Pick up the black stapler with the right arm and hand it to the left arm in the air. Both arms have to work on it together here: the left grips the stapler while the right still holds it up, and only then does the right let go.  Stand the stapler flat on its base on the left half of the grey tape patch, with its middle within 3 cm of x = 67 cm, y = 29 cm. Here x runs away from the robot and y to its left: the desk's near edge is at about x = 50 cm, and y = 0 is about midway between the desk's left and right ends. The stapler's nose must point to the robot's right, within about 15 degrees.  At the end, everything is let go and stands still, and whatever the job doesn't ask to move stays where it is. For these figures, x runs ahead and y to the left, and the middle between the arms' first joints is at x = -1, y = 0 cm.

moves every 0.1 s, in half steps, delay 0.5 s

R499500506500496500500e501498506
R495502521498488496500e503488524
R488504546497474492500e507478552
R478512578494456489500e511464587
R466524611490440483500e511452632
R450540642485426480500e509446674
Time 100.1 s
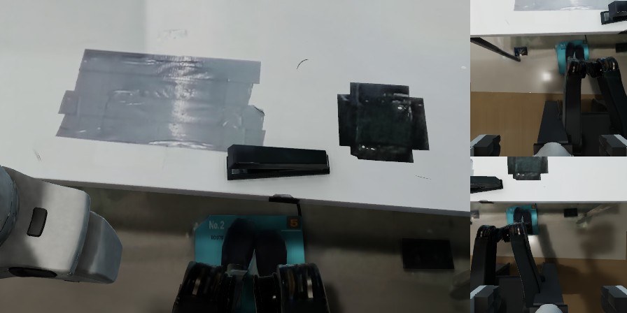C567 R576625268501600501600499492078e568562149 L451629273498600494600502490078e442562157

R433560666481414476500e501450710
R413580681479404477500e492462733
R393602687477396477500e480482749
R375622686475392479500e468506752
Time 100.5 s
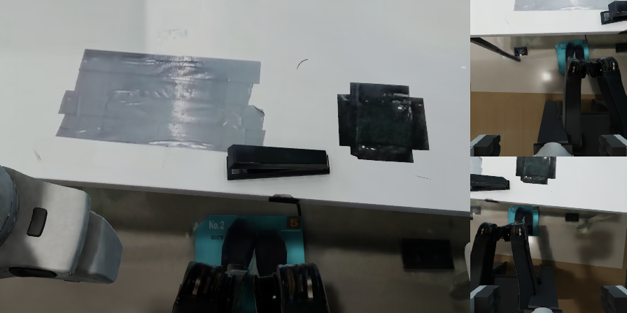C567 R574624272504600502600496505078e568561152 L451629273498600494600502490078e442562157

R361640675473392481500e455530746
R351652659474394485500e446552733
R349660639476398487500e439570714
R354660616478404489500e438582688
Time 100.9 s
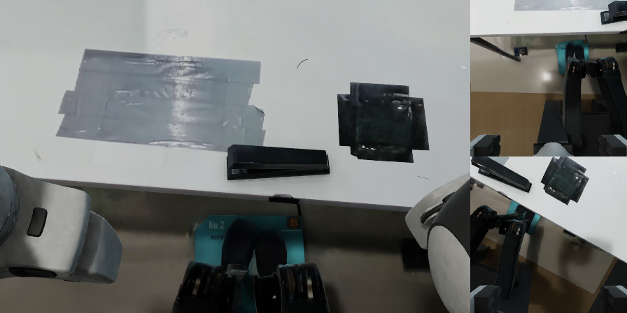C567 R563630292514599501588487546078e569555174 L451629273498600494600502490078e442562157

R365652592481414490500e440586657
R384634572483426494500e446582628
R408608554487442496500e456572596
R441574540492458497500e470554566
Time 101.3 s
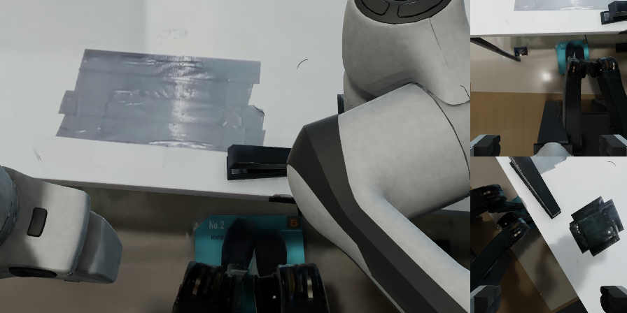C567 R542649314522598500550489586078e564557205 L451629273498600494600502490078e442562157

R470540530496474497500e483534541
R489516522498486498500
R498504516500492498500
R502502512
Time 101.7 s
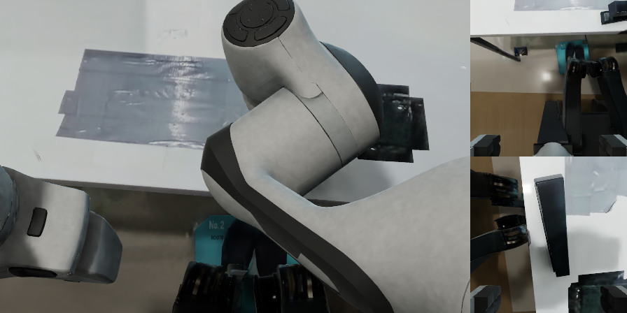C567 R522671325525597501509497600078e555567227 L451629273498600494600502490078e442562157

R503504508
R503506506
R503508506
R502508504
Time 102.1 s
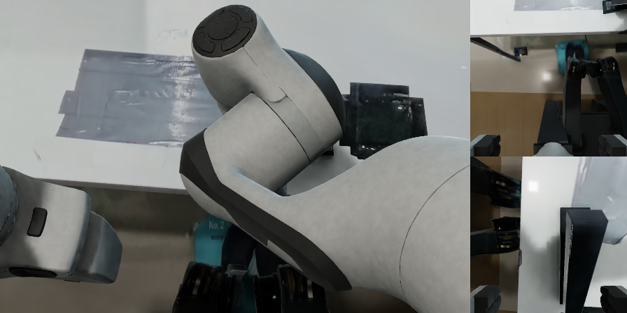C567 R516678328525597501497500600078e552573233 L451629273498600494600502490078e442562157

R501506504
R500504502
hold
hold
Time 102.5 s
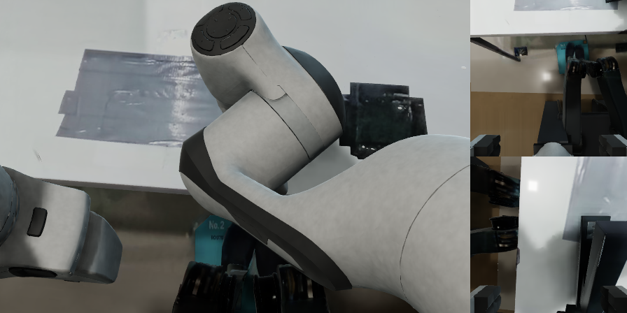C567 R516678329526597502495499600078e552573233 L451629273498600494600502490078e442562157

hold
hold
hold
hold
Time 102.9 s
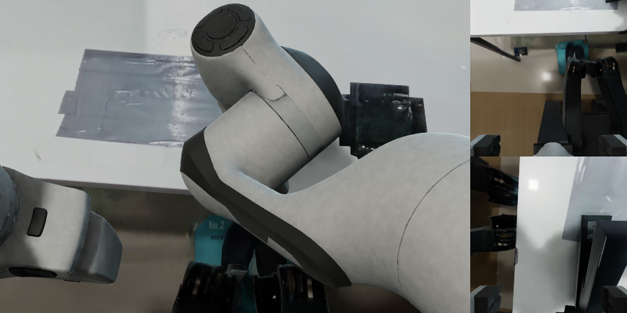C567 R516679329526597502495500600078e552573234 L451629273498600494600502490078e442562157

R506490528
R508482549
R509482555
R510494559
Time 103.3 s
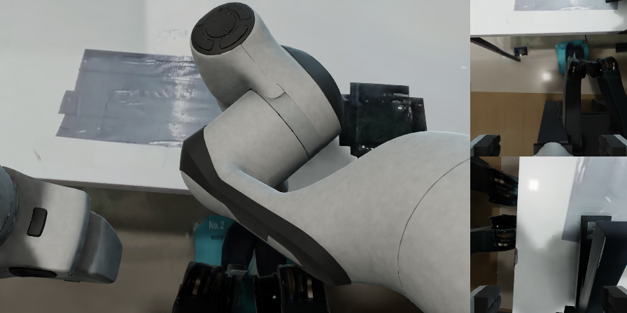C567 R516679329526597501495500600078e552574235 L451629273498600494600502490078e442562157

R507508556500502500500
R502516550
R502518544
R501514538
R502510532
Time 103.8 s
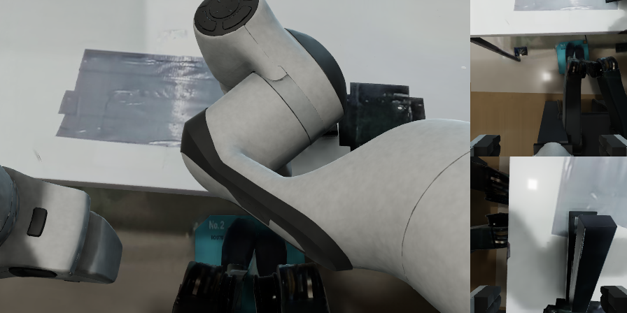C567 R518675334526596502495500600078e552575236 L451629273498600494600502490078e442562157

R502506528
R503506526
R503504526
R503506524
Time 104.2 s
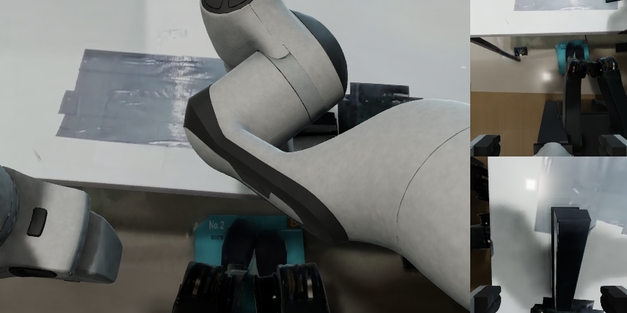C567 R519677341526597501496500600078e552579240 L451629273498600494600502490078e442562157

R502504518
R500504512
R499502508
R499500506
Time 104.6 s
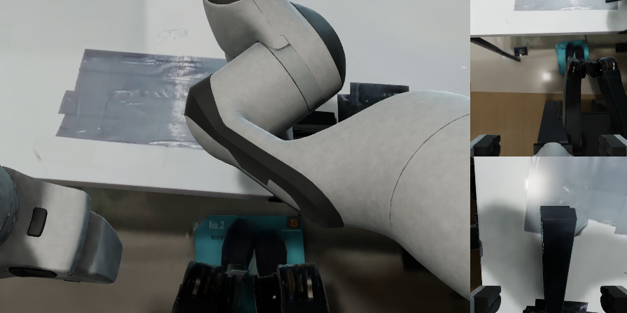C567 R519678344526597501496500600078e552582243 L451629273498600494600502490078e442562157

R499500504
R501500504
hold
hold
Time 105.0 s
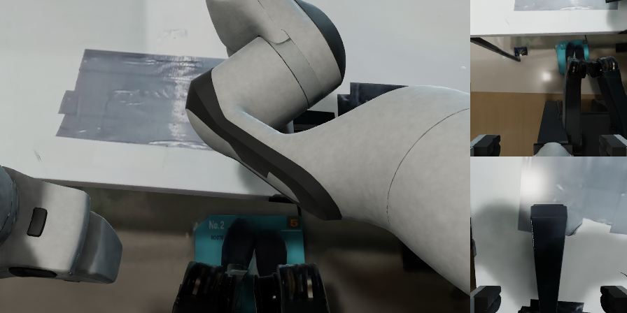C567 R519678346526597501496500600078e552583244 L451629273498600494600502490078e442562157

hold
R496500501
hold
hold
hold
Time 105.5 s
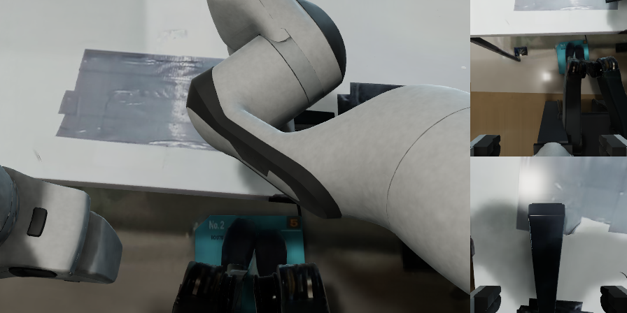C567 R520678347526597501496500600078e551583244 L451629273498600494600502490078e442562157

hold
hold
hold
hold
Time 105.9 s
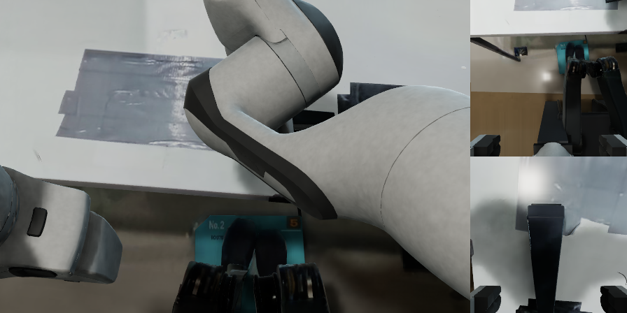C567 R519678347527596502495500600078e551584244 L451629273498600494600502490078e442562157

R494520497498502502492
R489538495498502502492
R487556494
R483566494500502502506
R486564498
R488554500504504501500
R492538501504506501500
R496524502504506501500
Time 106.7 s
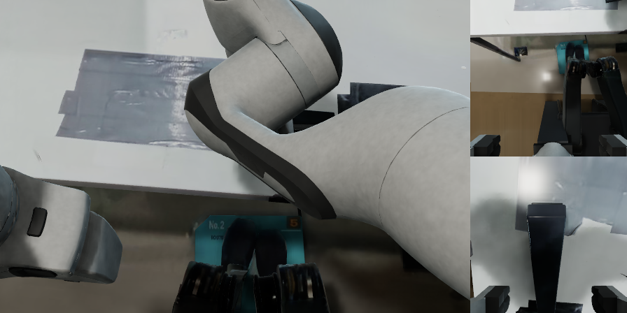C567 R519682346527596500495501600070e550585245 L451629273498600494600502490078e442562157

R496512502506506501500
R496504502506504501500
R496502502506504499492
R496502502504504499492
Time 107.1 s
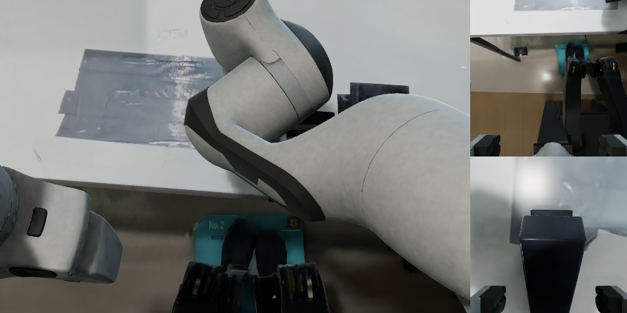C567 R518690345526597499494502600070e549588248 L451629273498600494600502490078e442562157

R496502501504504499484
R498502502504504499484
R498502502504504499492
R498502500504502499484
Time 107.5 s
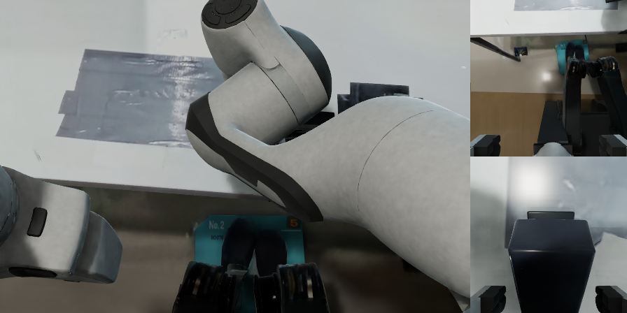C567 R518692346526597499495502600067e549589248 L451629273498600494600502490078e442562157

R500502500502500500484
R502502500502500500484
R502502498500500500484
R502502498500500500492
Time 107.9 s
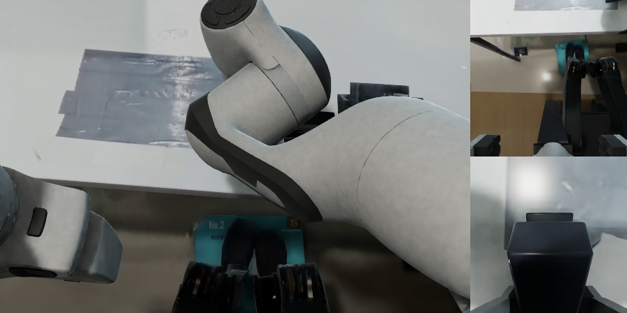C567 R517692346526597500496501600038e549589248 L451629273498600494600502490078e442562157

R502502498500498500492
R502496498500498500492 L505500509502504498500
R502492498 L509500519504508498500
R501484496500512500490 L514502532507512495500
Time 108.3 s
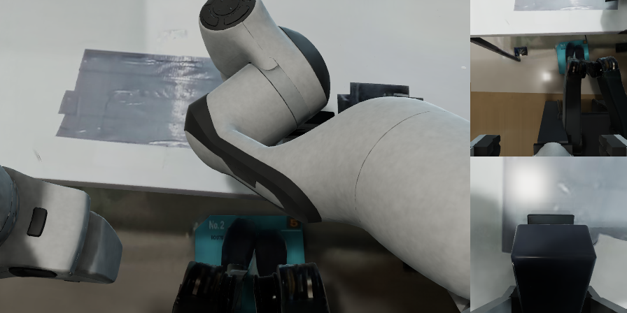C567 R517692346526597501497500600032e549589248 L451629273498600494600502490078e442562157

R501478496500522500490 L520506544509518493500
R501472496498538500490 L523510551509520491500
R499466494498546500490 L525516555507522489500
R495460495496554501490 L526518557507522489500
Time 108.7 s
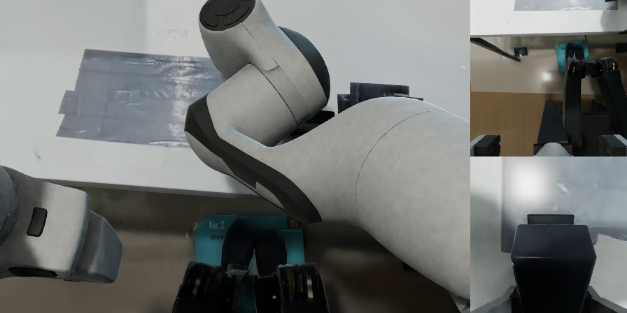C567 R517692346526597501497500600032e549589248 L451629273498600495600502490078e442562157

R492458497496556502490 L526520557504522487500
R488458498495556505490 L526520559504520487500
R488460498495556505490 L526520557506520487500
R486462500495556505490 L524520559506520487500
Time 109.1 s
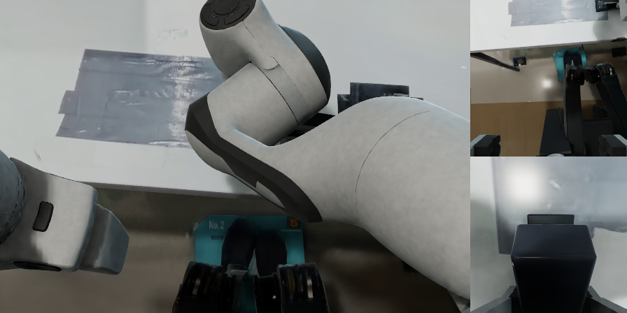C567 R518692346526596500508498600032e549589248 L453629278499600502599502483078e441562158

R486464500495558505490 L524520557506522487500
R482466500495558505490 L524522557506522487500
R482468500495558507490 L524522557506522487500
R480468501495556507490 L524524557506520487500
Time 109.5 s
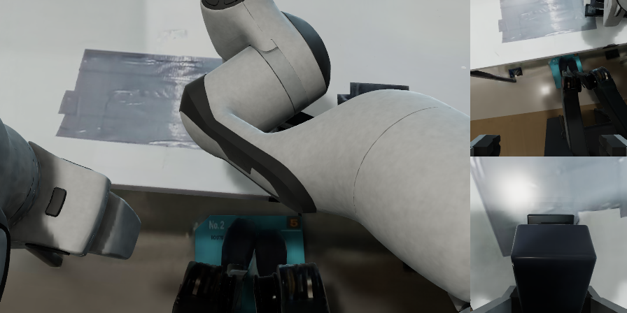C567 R518688345526596493535497594032e548589248 L455630285502600507597500474078e440560163

R480468501495556507490 L524526557506520487500
R478466499495556507490 L524526557506520487500
R478466499495556507490 L524528557507520489500
R476466499495556507490 L524528557507522489500
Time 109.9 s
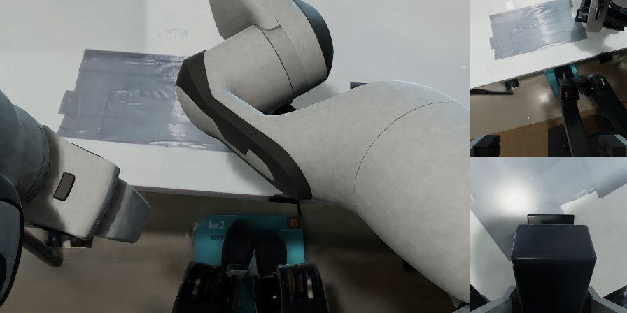C567 R518684345523596487560496580032e548590248 L458632292507599512594498465078e440558169

R476466499495556507490 L524528557507522489500
R473466497495556507490 L524530557509522489500
R471466498495554507490 L522530558509520489500
R471466498493554507490 L521532556509520489500
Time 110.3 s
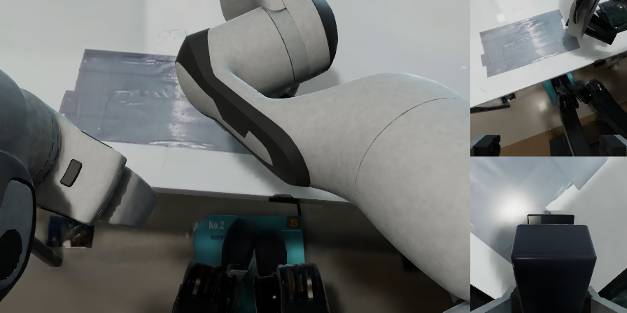C567 R517681345517597481582496556032e548591249 L461635299513598516589496455078e439556176

R469466496493554507490 L521532556509520489500
R469466496495556509490 L521532556509520491500
R467466498495556509490 L521534556509520491500
R467468496495554509490 L521534556509520491500
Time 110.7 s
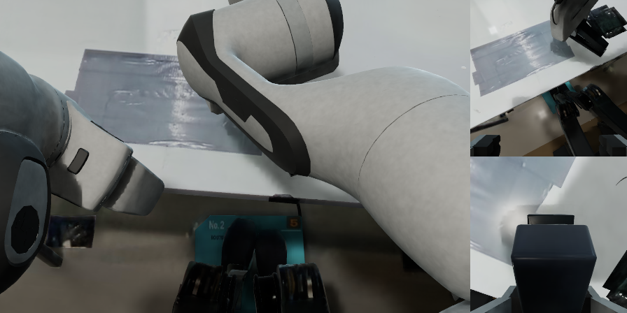C567 R515679346512597479594496534032e548591249 L464637305518596520585495447078e439555181

R467466496495554509490 L521536556509520491500
R467466496497554508490 L521538554509520493500
R465464496497554508490 L521538554509520493500
R465464494499554508490 L521540554509520493500
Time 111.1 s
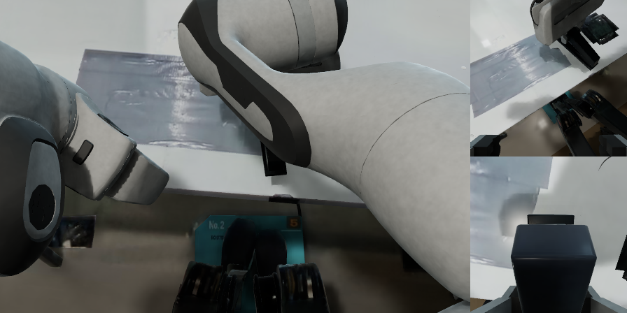C567 R513677346505597476600496506032e547591249 L466641311524594523579495439078e439554188

R465464492499554508490 L521540554511520493500
R464464491499556508490 L521540554511518493500
R466464486499556510490 L521542552511518493500
R467466482497556510490 L521544550511518493500
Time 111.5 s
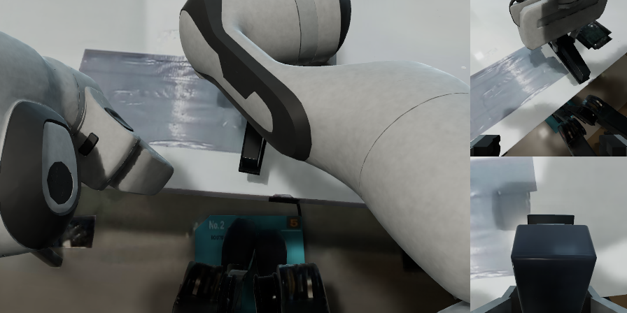C567 R510676346497597476597496474032e547591249 L469645317531592525572495431078e441554196

R469468480497554510490 L521544550511520494500
R471468480497552508490 L520544546511518494500
R475470479499546508490 L520542542510516497500
R477470481499538508490 L517538536508512497500
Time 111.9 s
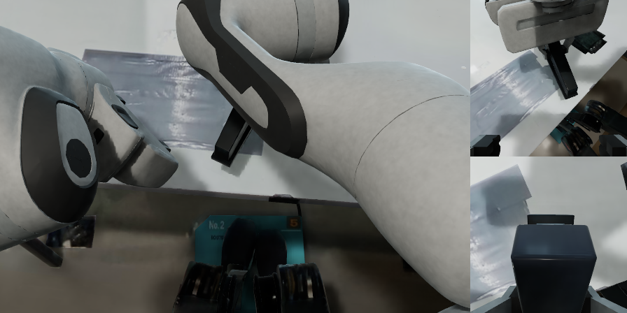C567 R506675347491597479585497448032e546590248 L473649323537589527565496424078e444555203

R481470480497526510490 L510530529506508499500
R483470480497518510490 L509526525506506497500
R484470482497516510490 L509524521506506497500
R484472484497516510490 L509524521506506497500
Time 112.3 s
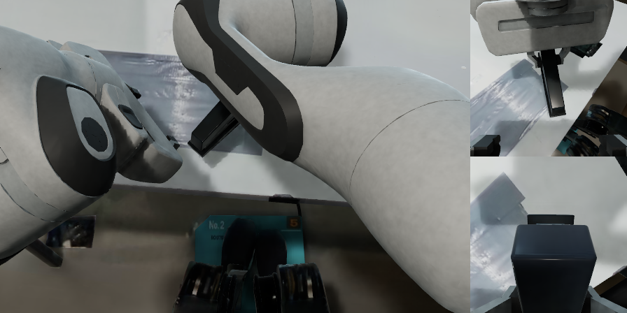C567 R503674347486597482571497429032e546589247 L475653327542586528558497419078e446556209

R482472482499516510490 L511526521504506499500
R482472482499516510490 L513528521504506499500
R484472482499512508490 L511524519
R486470482497508508490 L508520517
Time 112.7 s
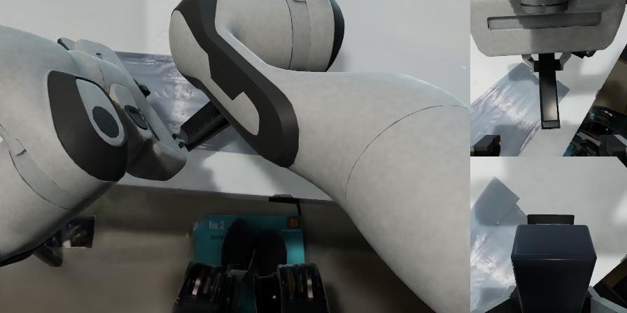C567 R502674347484598485560498420032e545587245 L477656329545585528554499416078e449557214

R488470483497504510490 L506516513
R490470483497502510490 L506512511
R490472485497502510490 L506512511
R490472485497502510490 L506512511
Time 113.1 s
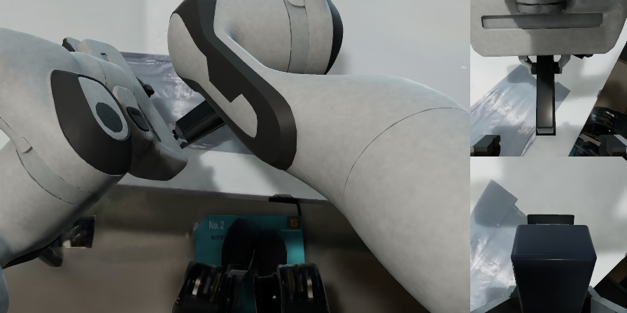C567 R501674347482598487554498416032e545587245 L478658330546584528552500415078e450557216

R492474485499500508490 L503512510
R496480486 L501510508
R499490490 L499506506
R501498494
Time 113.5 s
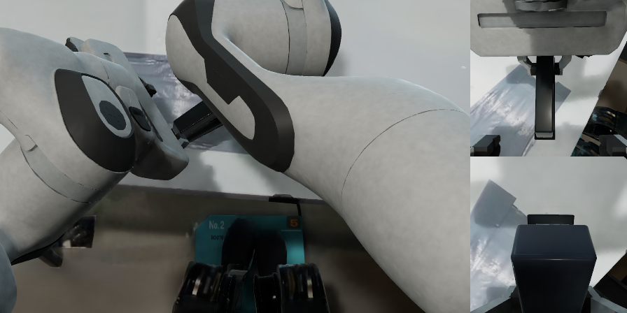C567 R500674347482597487552498415032e544586244 L478659331546584528552500414078e450558217

R502506500
R501508504 L498496498
R499506504 L498496496
R497504506 L499498496
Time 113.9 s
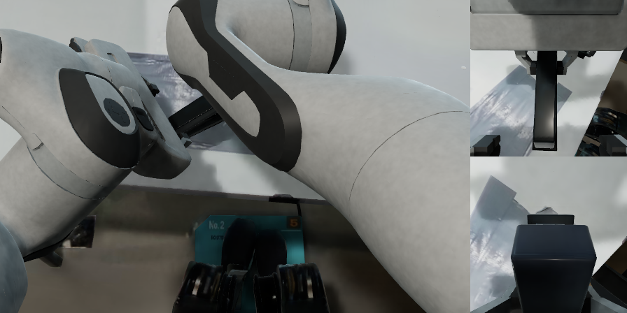C567 R499670345478597487550500414032e545584243 L479660332547584528551500414078e451558218

R497502506 L499498496
R497502506 L499498496
R497502506 L499498496
R497502506 L499498496
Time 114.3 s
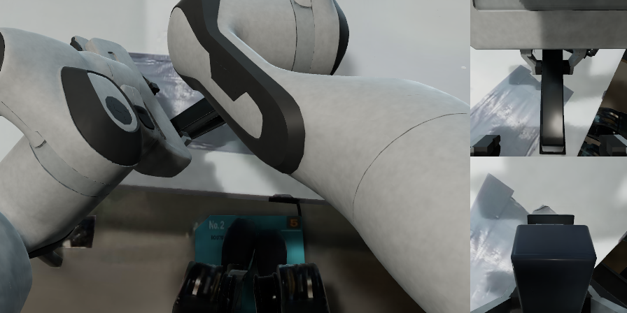C567 R499670344478597486552500414032e545583242 L479661333546584528551501414078e452559219

R497502506 L499498496
R497502506 L512512500
R497502506 L523526505
R499502506 L532542510
R499502504 L536556515
L533558520
L529552524
L523542525
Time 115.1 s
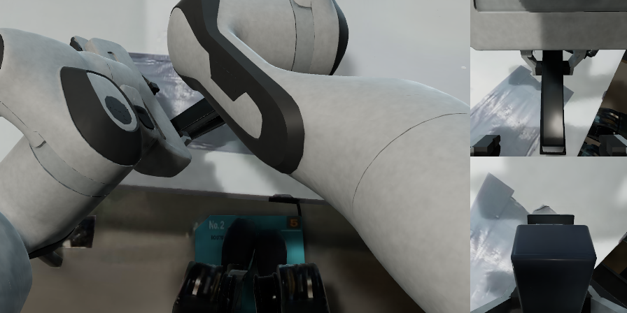C567 R499670344478597487552500414032e545583242 L479661333547584528551500414078e452559219

L519532524
L514522518498500500500
L512516517
L510512513
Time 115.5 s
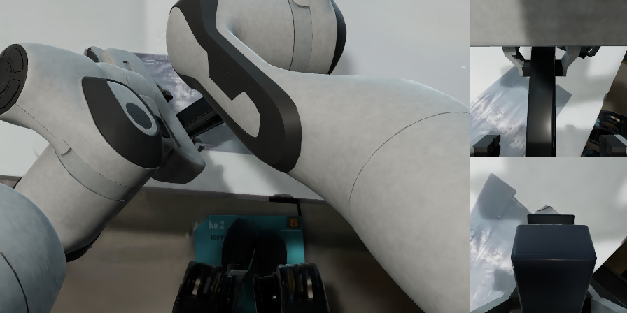C567 R499671345478597487552500415032e545584242 L483666333547583528551500414078e455560222

L508510513
L507510511498500500492
L507510511498500500492
L507510509498500500484
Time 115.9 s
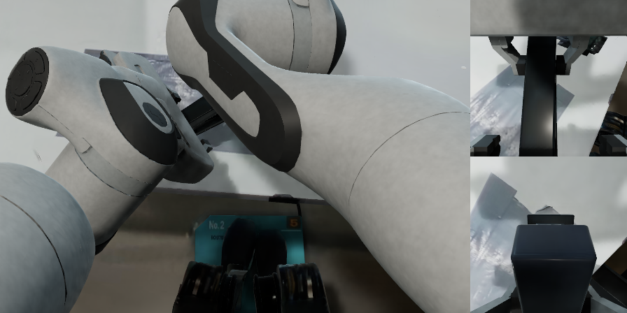C567 R499671345478597487552500415032e545584243 L485670334547584528551500414078e457562226

L507510509498500500484
L507510509498500500492
L503508508498500500484
L501504504498500500484
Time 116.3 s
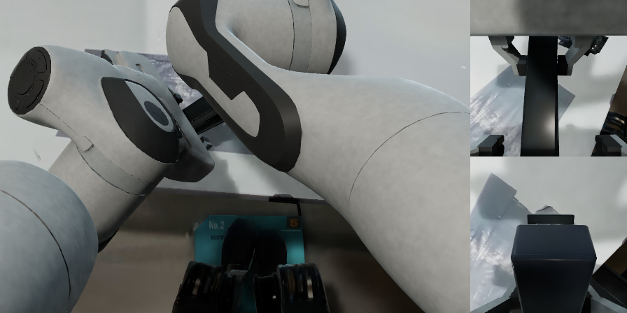C567 R499671345478597487552500415032e545584243 L486670335547584528551500414069e457562226

L498500502498498500484
R501496504 L501498496498500498484
R500496502 L501496496498500498484
R500496502 L499496494498500498484
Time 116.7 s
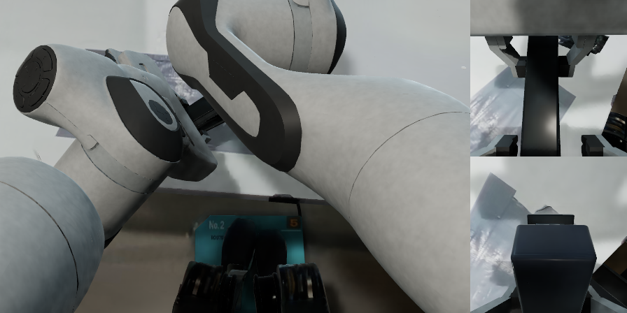C567 R499671345478597487552500415032e545584243 L487671335547584527551500414048e458563227

R500498502 L499496494498500498492
R498498502 L499496494498500498492
R498498502 L499496494498500498492
R498498502 L499496494
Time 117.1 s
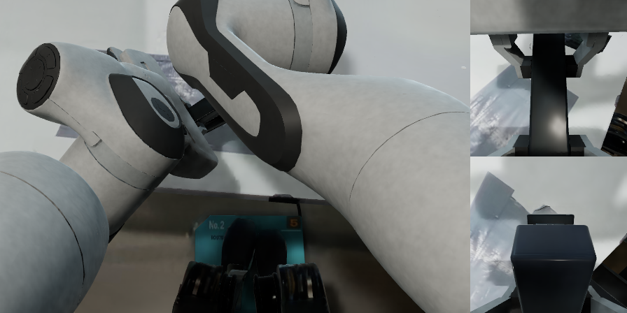C567 R499671345478597486552499415032e545584243 L487672337546584528551500414027e458564229

R500498502 L499496494
R500498502 L499496494
R500498502502500500524 L499496494
R500498502500500500524 L499496494
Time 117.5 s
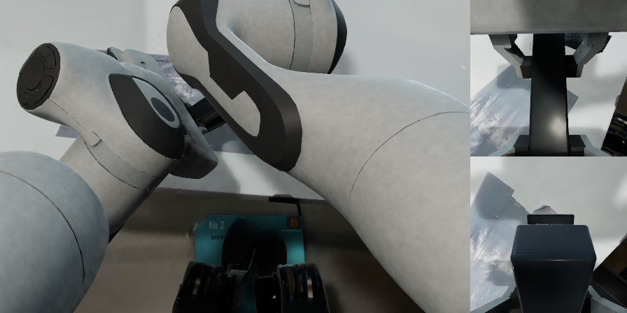C567 R499671345478597486552499415032e545584243 L487672337546584528551500414027e458564229

R500500500500500500521 L499496494
R501504492 L498494498
R501508492 L498494500
R501510492 L498494500
R501510492 L498494500
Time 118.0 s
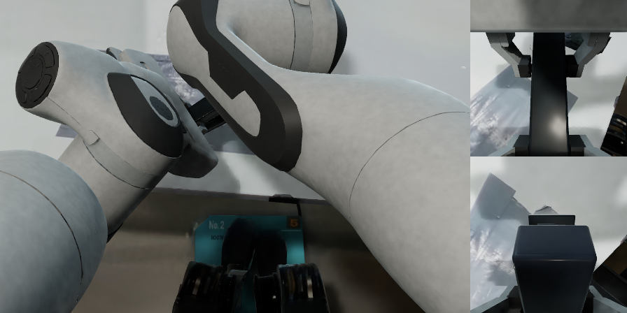C567 R499670345478597487552500414045e545584242 L487672336547584527551498414027e458564229

R501508494
R512480496498500498523
R520448501498500500523
R521444503500500500513
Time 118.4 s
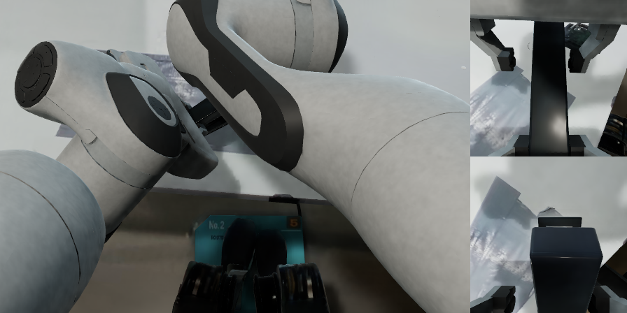C567 R499669346478597488552501414055e545584242 L487672336548584526551497414027e458563229

R534426502 L485504508502506502490
R546418496 L472504518502512502490
R550422494 L463504523502516500490
R563426486 L442504536500520498490
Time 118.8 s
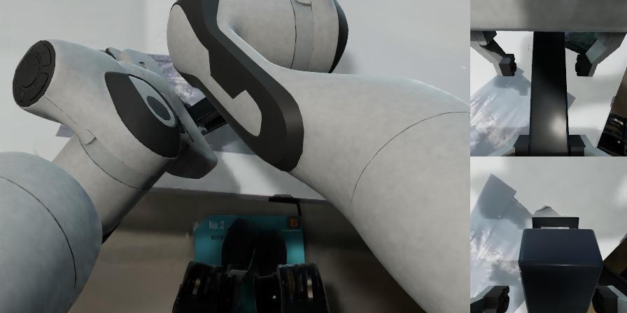C567 R500669345478597486552499415080e546583242 L487671336547584526551498414027e458563228

R572432479 L428506550500524498490
R575440472501496496500 L421508559500526498490
R582448463501494494500 L418516565500526498490
R587452458501494494500 L418524569498528498490
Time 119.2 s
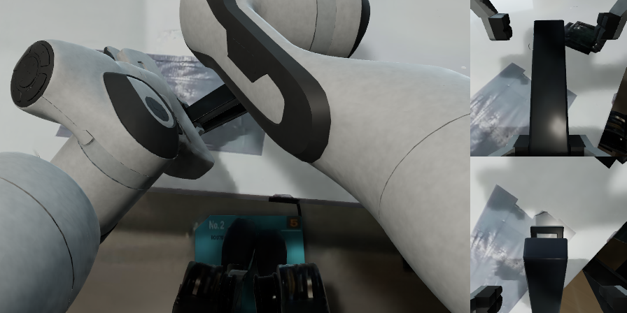C567 R504659345476596486551500414076e548580240 L484671336547585526548500413027e457563228

R585458457503494494500 L424528568498528498490
R577466458503494496500 L424534570498528498490
R571472458503494496500 L423536573498530498490
R562478462501494496500 L426536570498528498490
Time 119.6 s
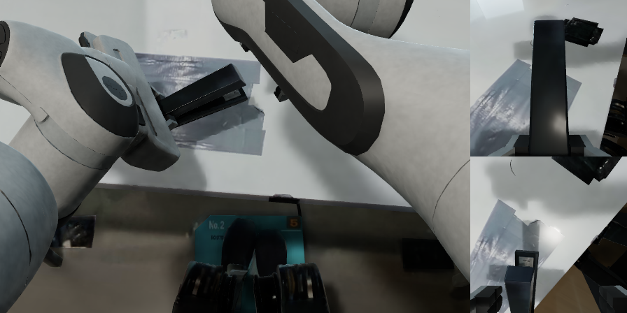C567 R512651344475596486550500413076e552575236 L475670339549584522540501408027e454564230

R545486470501494496500 L422540571498530498490e463566586
R530492480501494496500 L422544569498530498490e455572587
R521496487503494496500 L428546566500528498490
R515498490503494496500 L430556566499528496490
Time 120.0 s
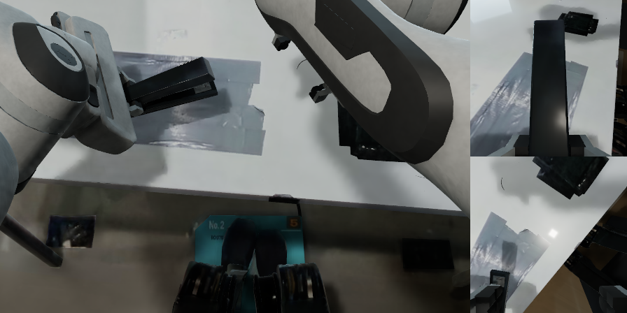C567 R523645339476596486549500413076e556570231 L462672346552584515527501404027e451568238

R515498492503494496500 L437562561499528496490
R513496494503494496500 L447562557497528494490
R512494496503494496500 L460552550499522492490
R508494497 L469550540499518490490
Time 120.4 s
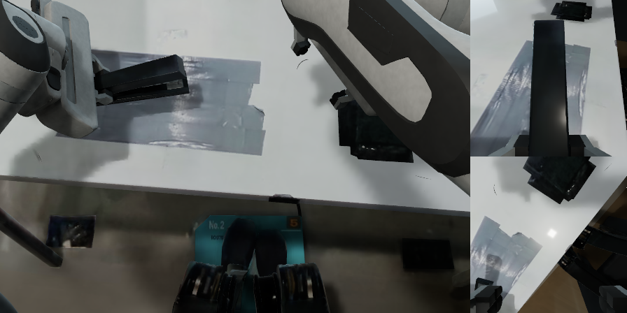C567 R527643336476596486549499413076e558567228 L450675353552585509515501401027e446575247

R504496498 L480550533499516492490
L487548526499516492490
L493544523499514492490
R498504502 L493538521499512492490
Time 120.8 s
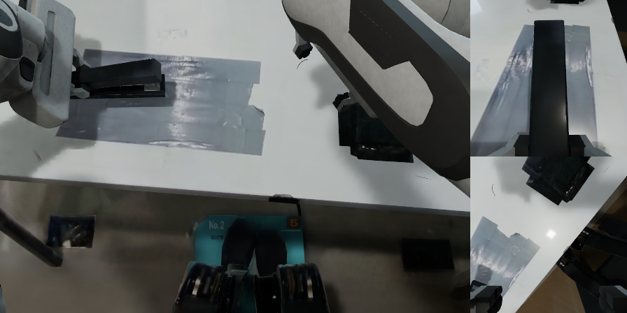C567 R528643336477596485551499414076e558567227 L440682359551586502504501400027e437582253

R499504504 L490534519499510492490
R501502504 L492530517499508492490e456544518
R501502504 L494530515499506492490e453544514
L496530515499504492490
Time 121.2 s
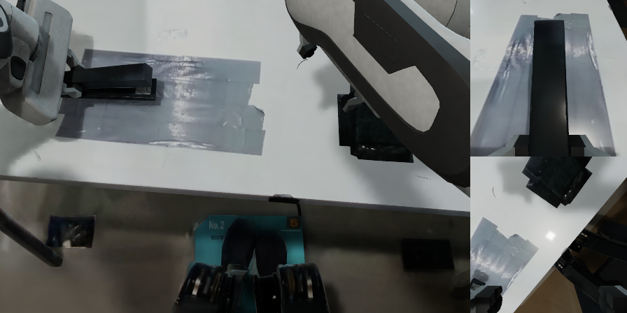C567 R529643335478597486552499415076e559566226 L438687361552586499498501400027e430587257

L494532515497500492490
L496530517497498494490
L498526516497498494490e476534513
L500520516497498494490e477532511
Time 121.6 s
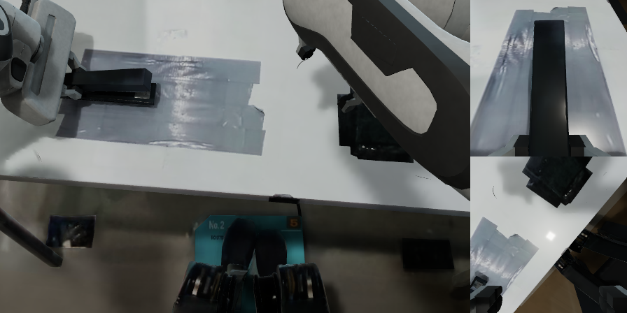C567 R529643335478597486552500415076e558566226 L437689362552586498494501400027e427590258

L500518516499496494490
L496516517499496494490
L496518515499496494490
L498518512
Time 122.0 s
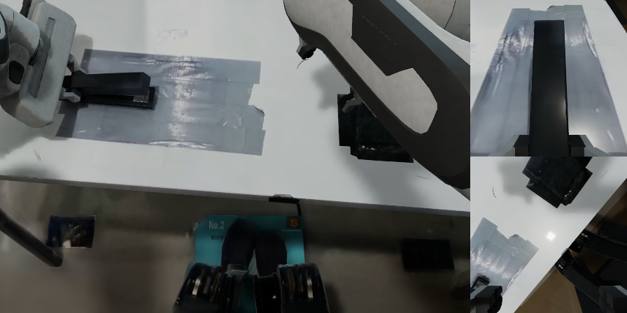C567 R529643335478597486552500415076e558566226 L436691362552585496492501400027e423592258

L499514510
L501508506
R500500500 L500500500
L500500500
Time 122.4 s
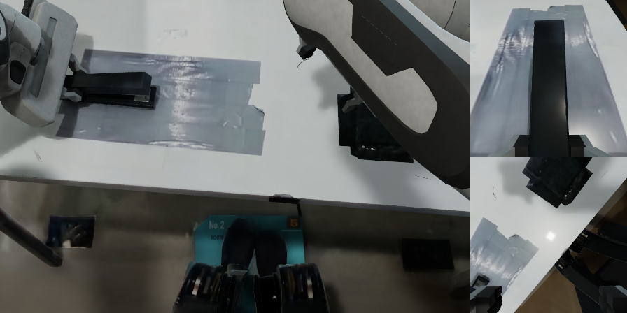C567 R529643335478597486552500415076e558566226 L436692362553585497492501400027e422593258

hold
hold
L501500496
L501500494
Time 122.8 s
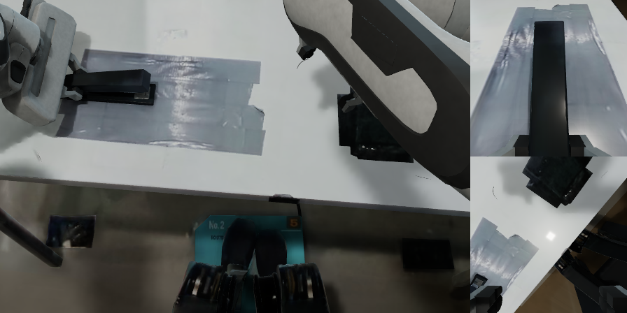C567 R529643335478597486552500415076e558566226 L436693364555584497494501400027e420595259

L501500494
L501500494500500500529
L501500494500500500529
L501500494500500500524
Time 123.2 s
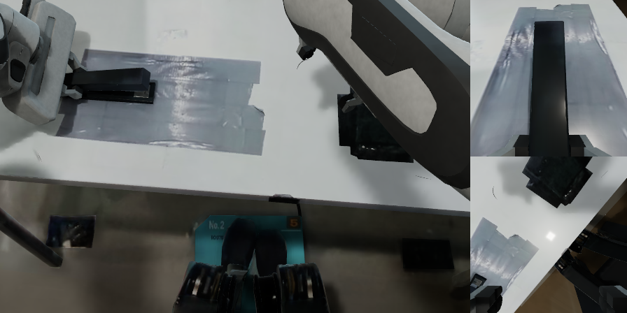C567 R529643335478597486552499415076e558566226 L436693365555584498494501400027e420596260

L501500494
L501500496
L501500496
L501500496
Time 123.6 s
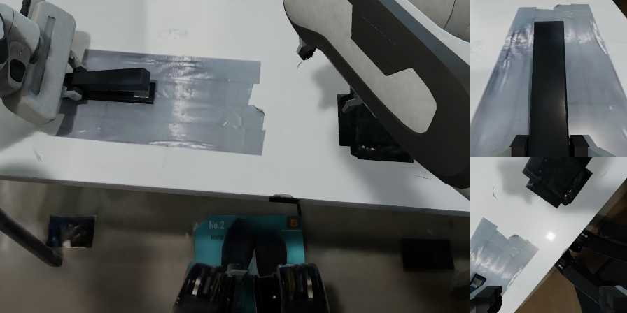C567 R529643335478597486552499415076e558566226 L436693365555584498494501400053e420596260

hold
hold
L488470500500500500522
L478442501500500500522
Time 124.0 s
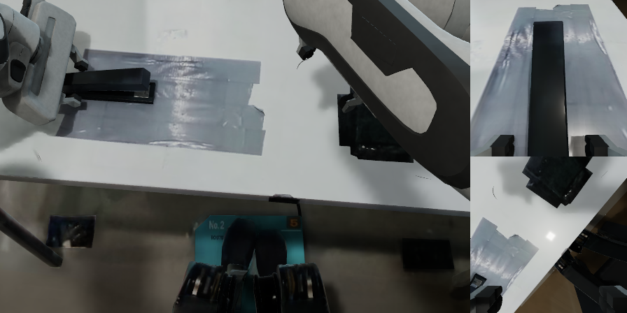C567 R529643335478597486552499415076e558566226 L436693364555584498494501400056e420596260

L466404500500500500513
L458376501e475460463
L456358502e473458459
L458354501
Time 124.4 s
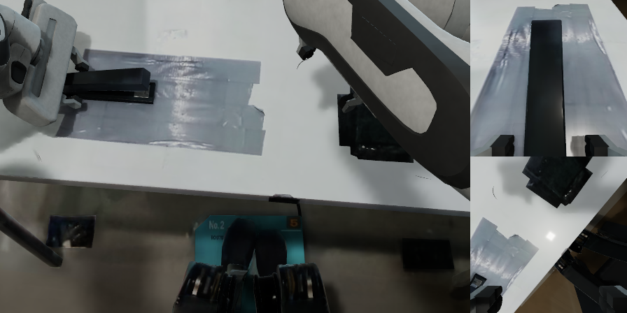C567 R529643335478597486552499415076e558566226 L436694364555583497494501400065e420595259

L470398500
L482444500
L496482501
hold
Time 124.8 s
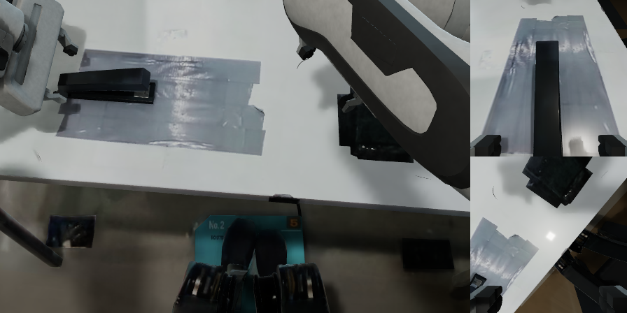C567 R529643335478597486552499415076e558566226 L432680364555583497493501400077e419591256

L502506502
L500506502
L501504504
L501502504
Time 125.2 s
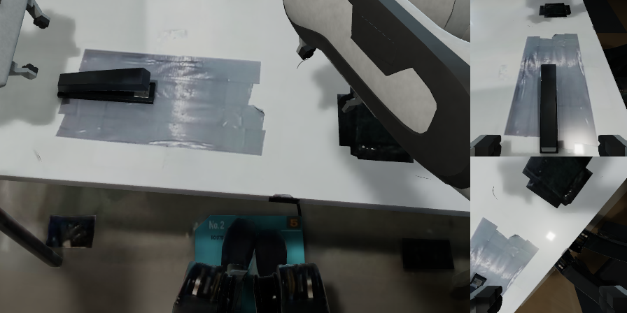C567 R529643335478597486552500415076e558566226 L427666364555583498494502400077e417587252

L499500504
L497498504
L497498504
L497498504
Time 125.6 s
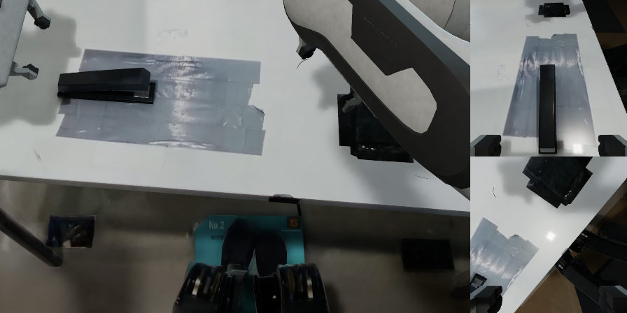C567 R529643335478597486552500415076e558566226 L428667364555584497494501400077e417587252

hold
hold
hold
hold
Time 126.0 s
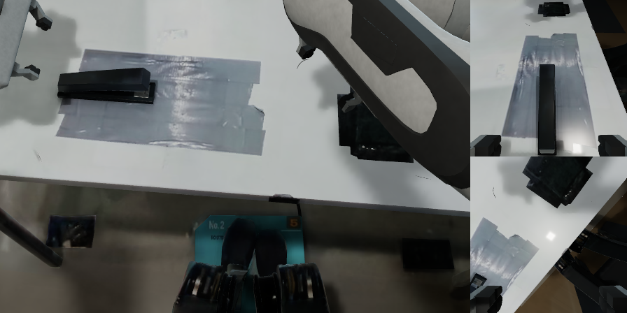C567 R529643335478597486552500415076e558566226 L428667364555584497494501400077e417587252

hold
hold
hold
hold
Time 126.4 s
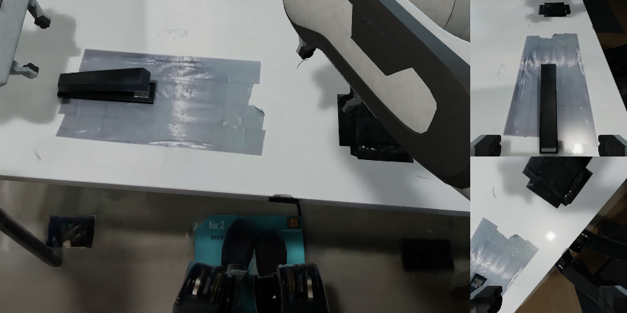C567 R529643335478597486552500415076e558566226 L428667364555583497494501400077e417588253

hold
hold
hold
hold
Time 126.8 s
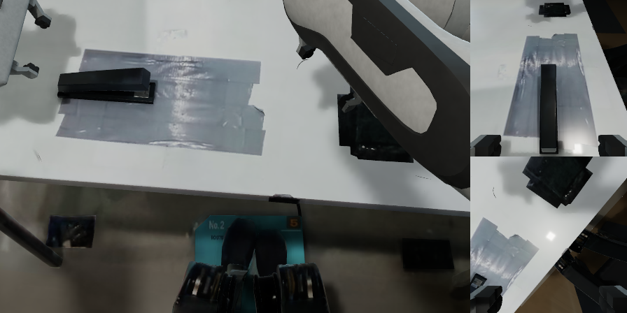C567 R529643335478597486552500415076e558566226 L428667364555583497494501400077e417588253

hold
hold
hold
hold
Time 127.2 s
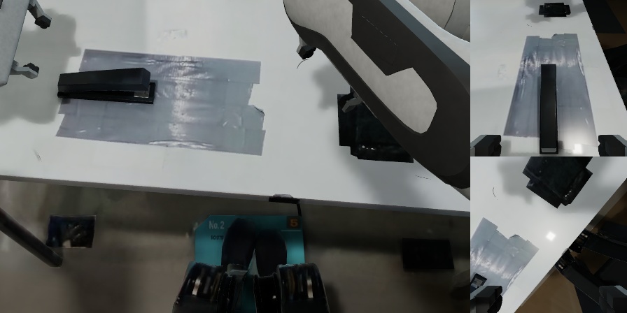C567 R529643335478597486552500415076e558566226 L428667364555583497494501400077e417588253

done
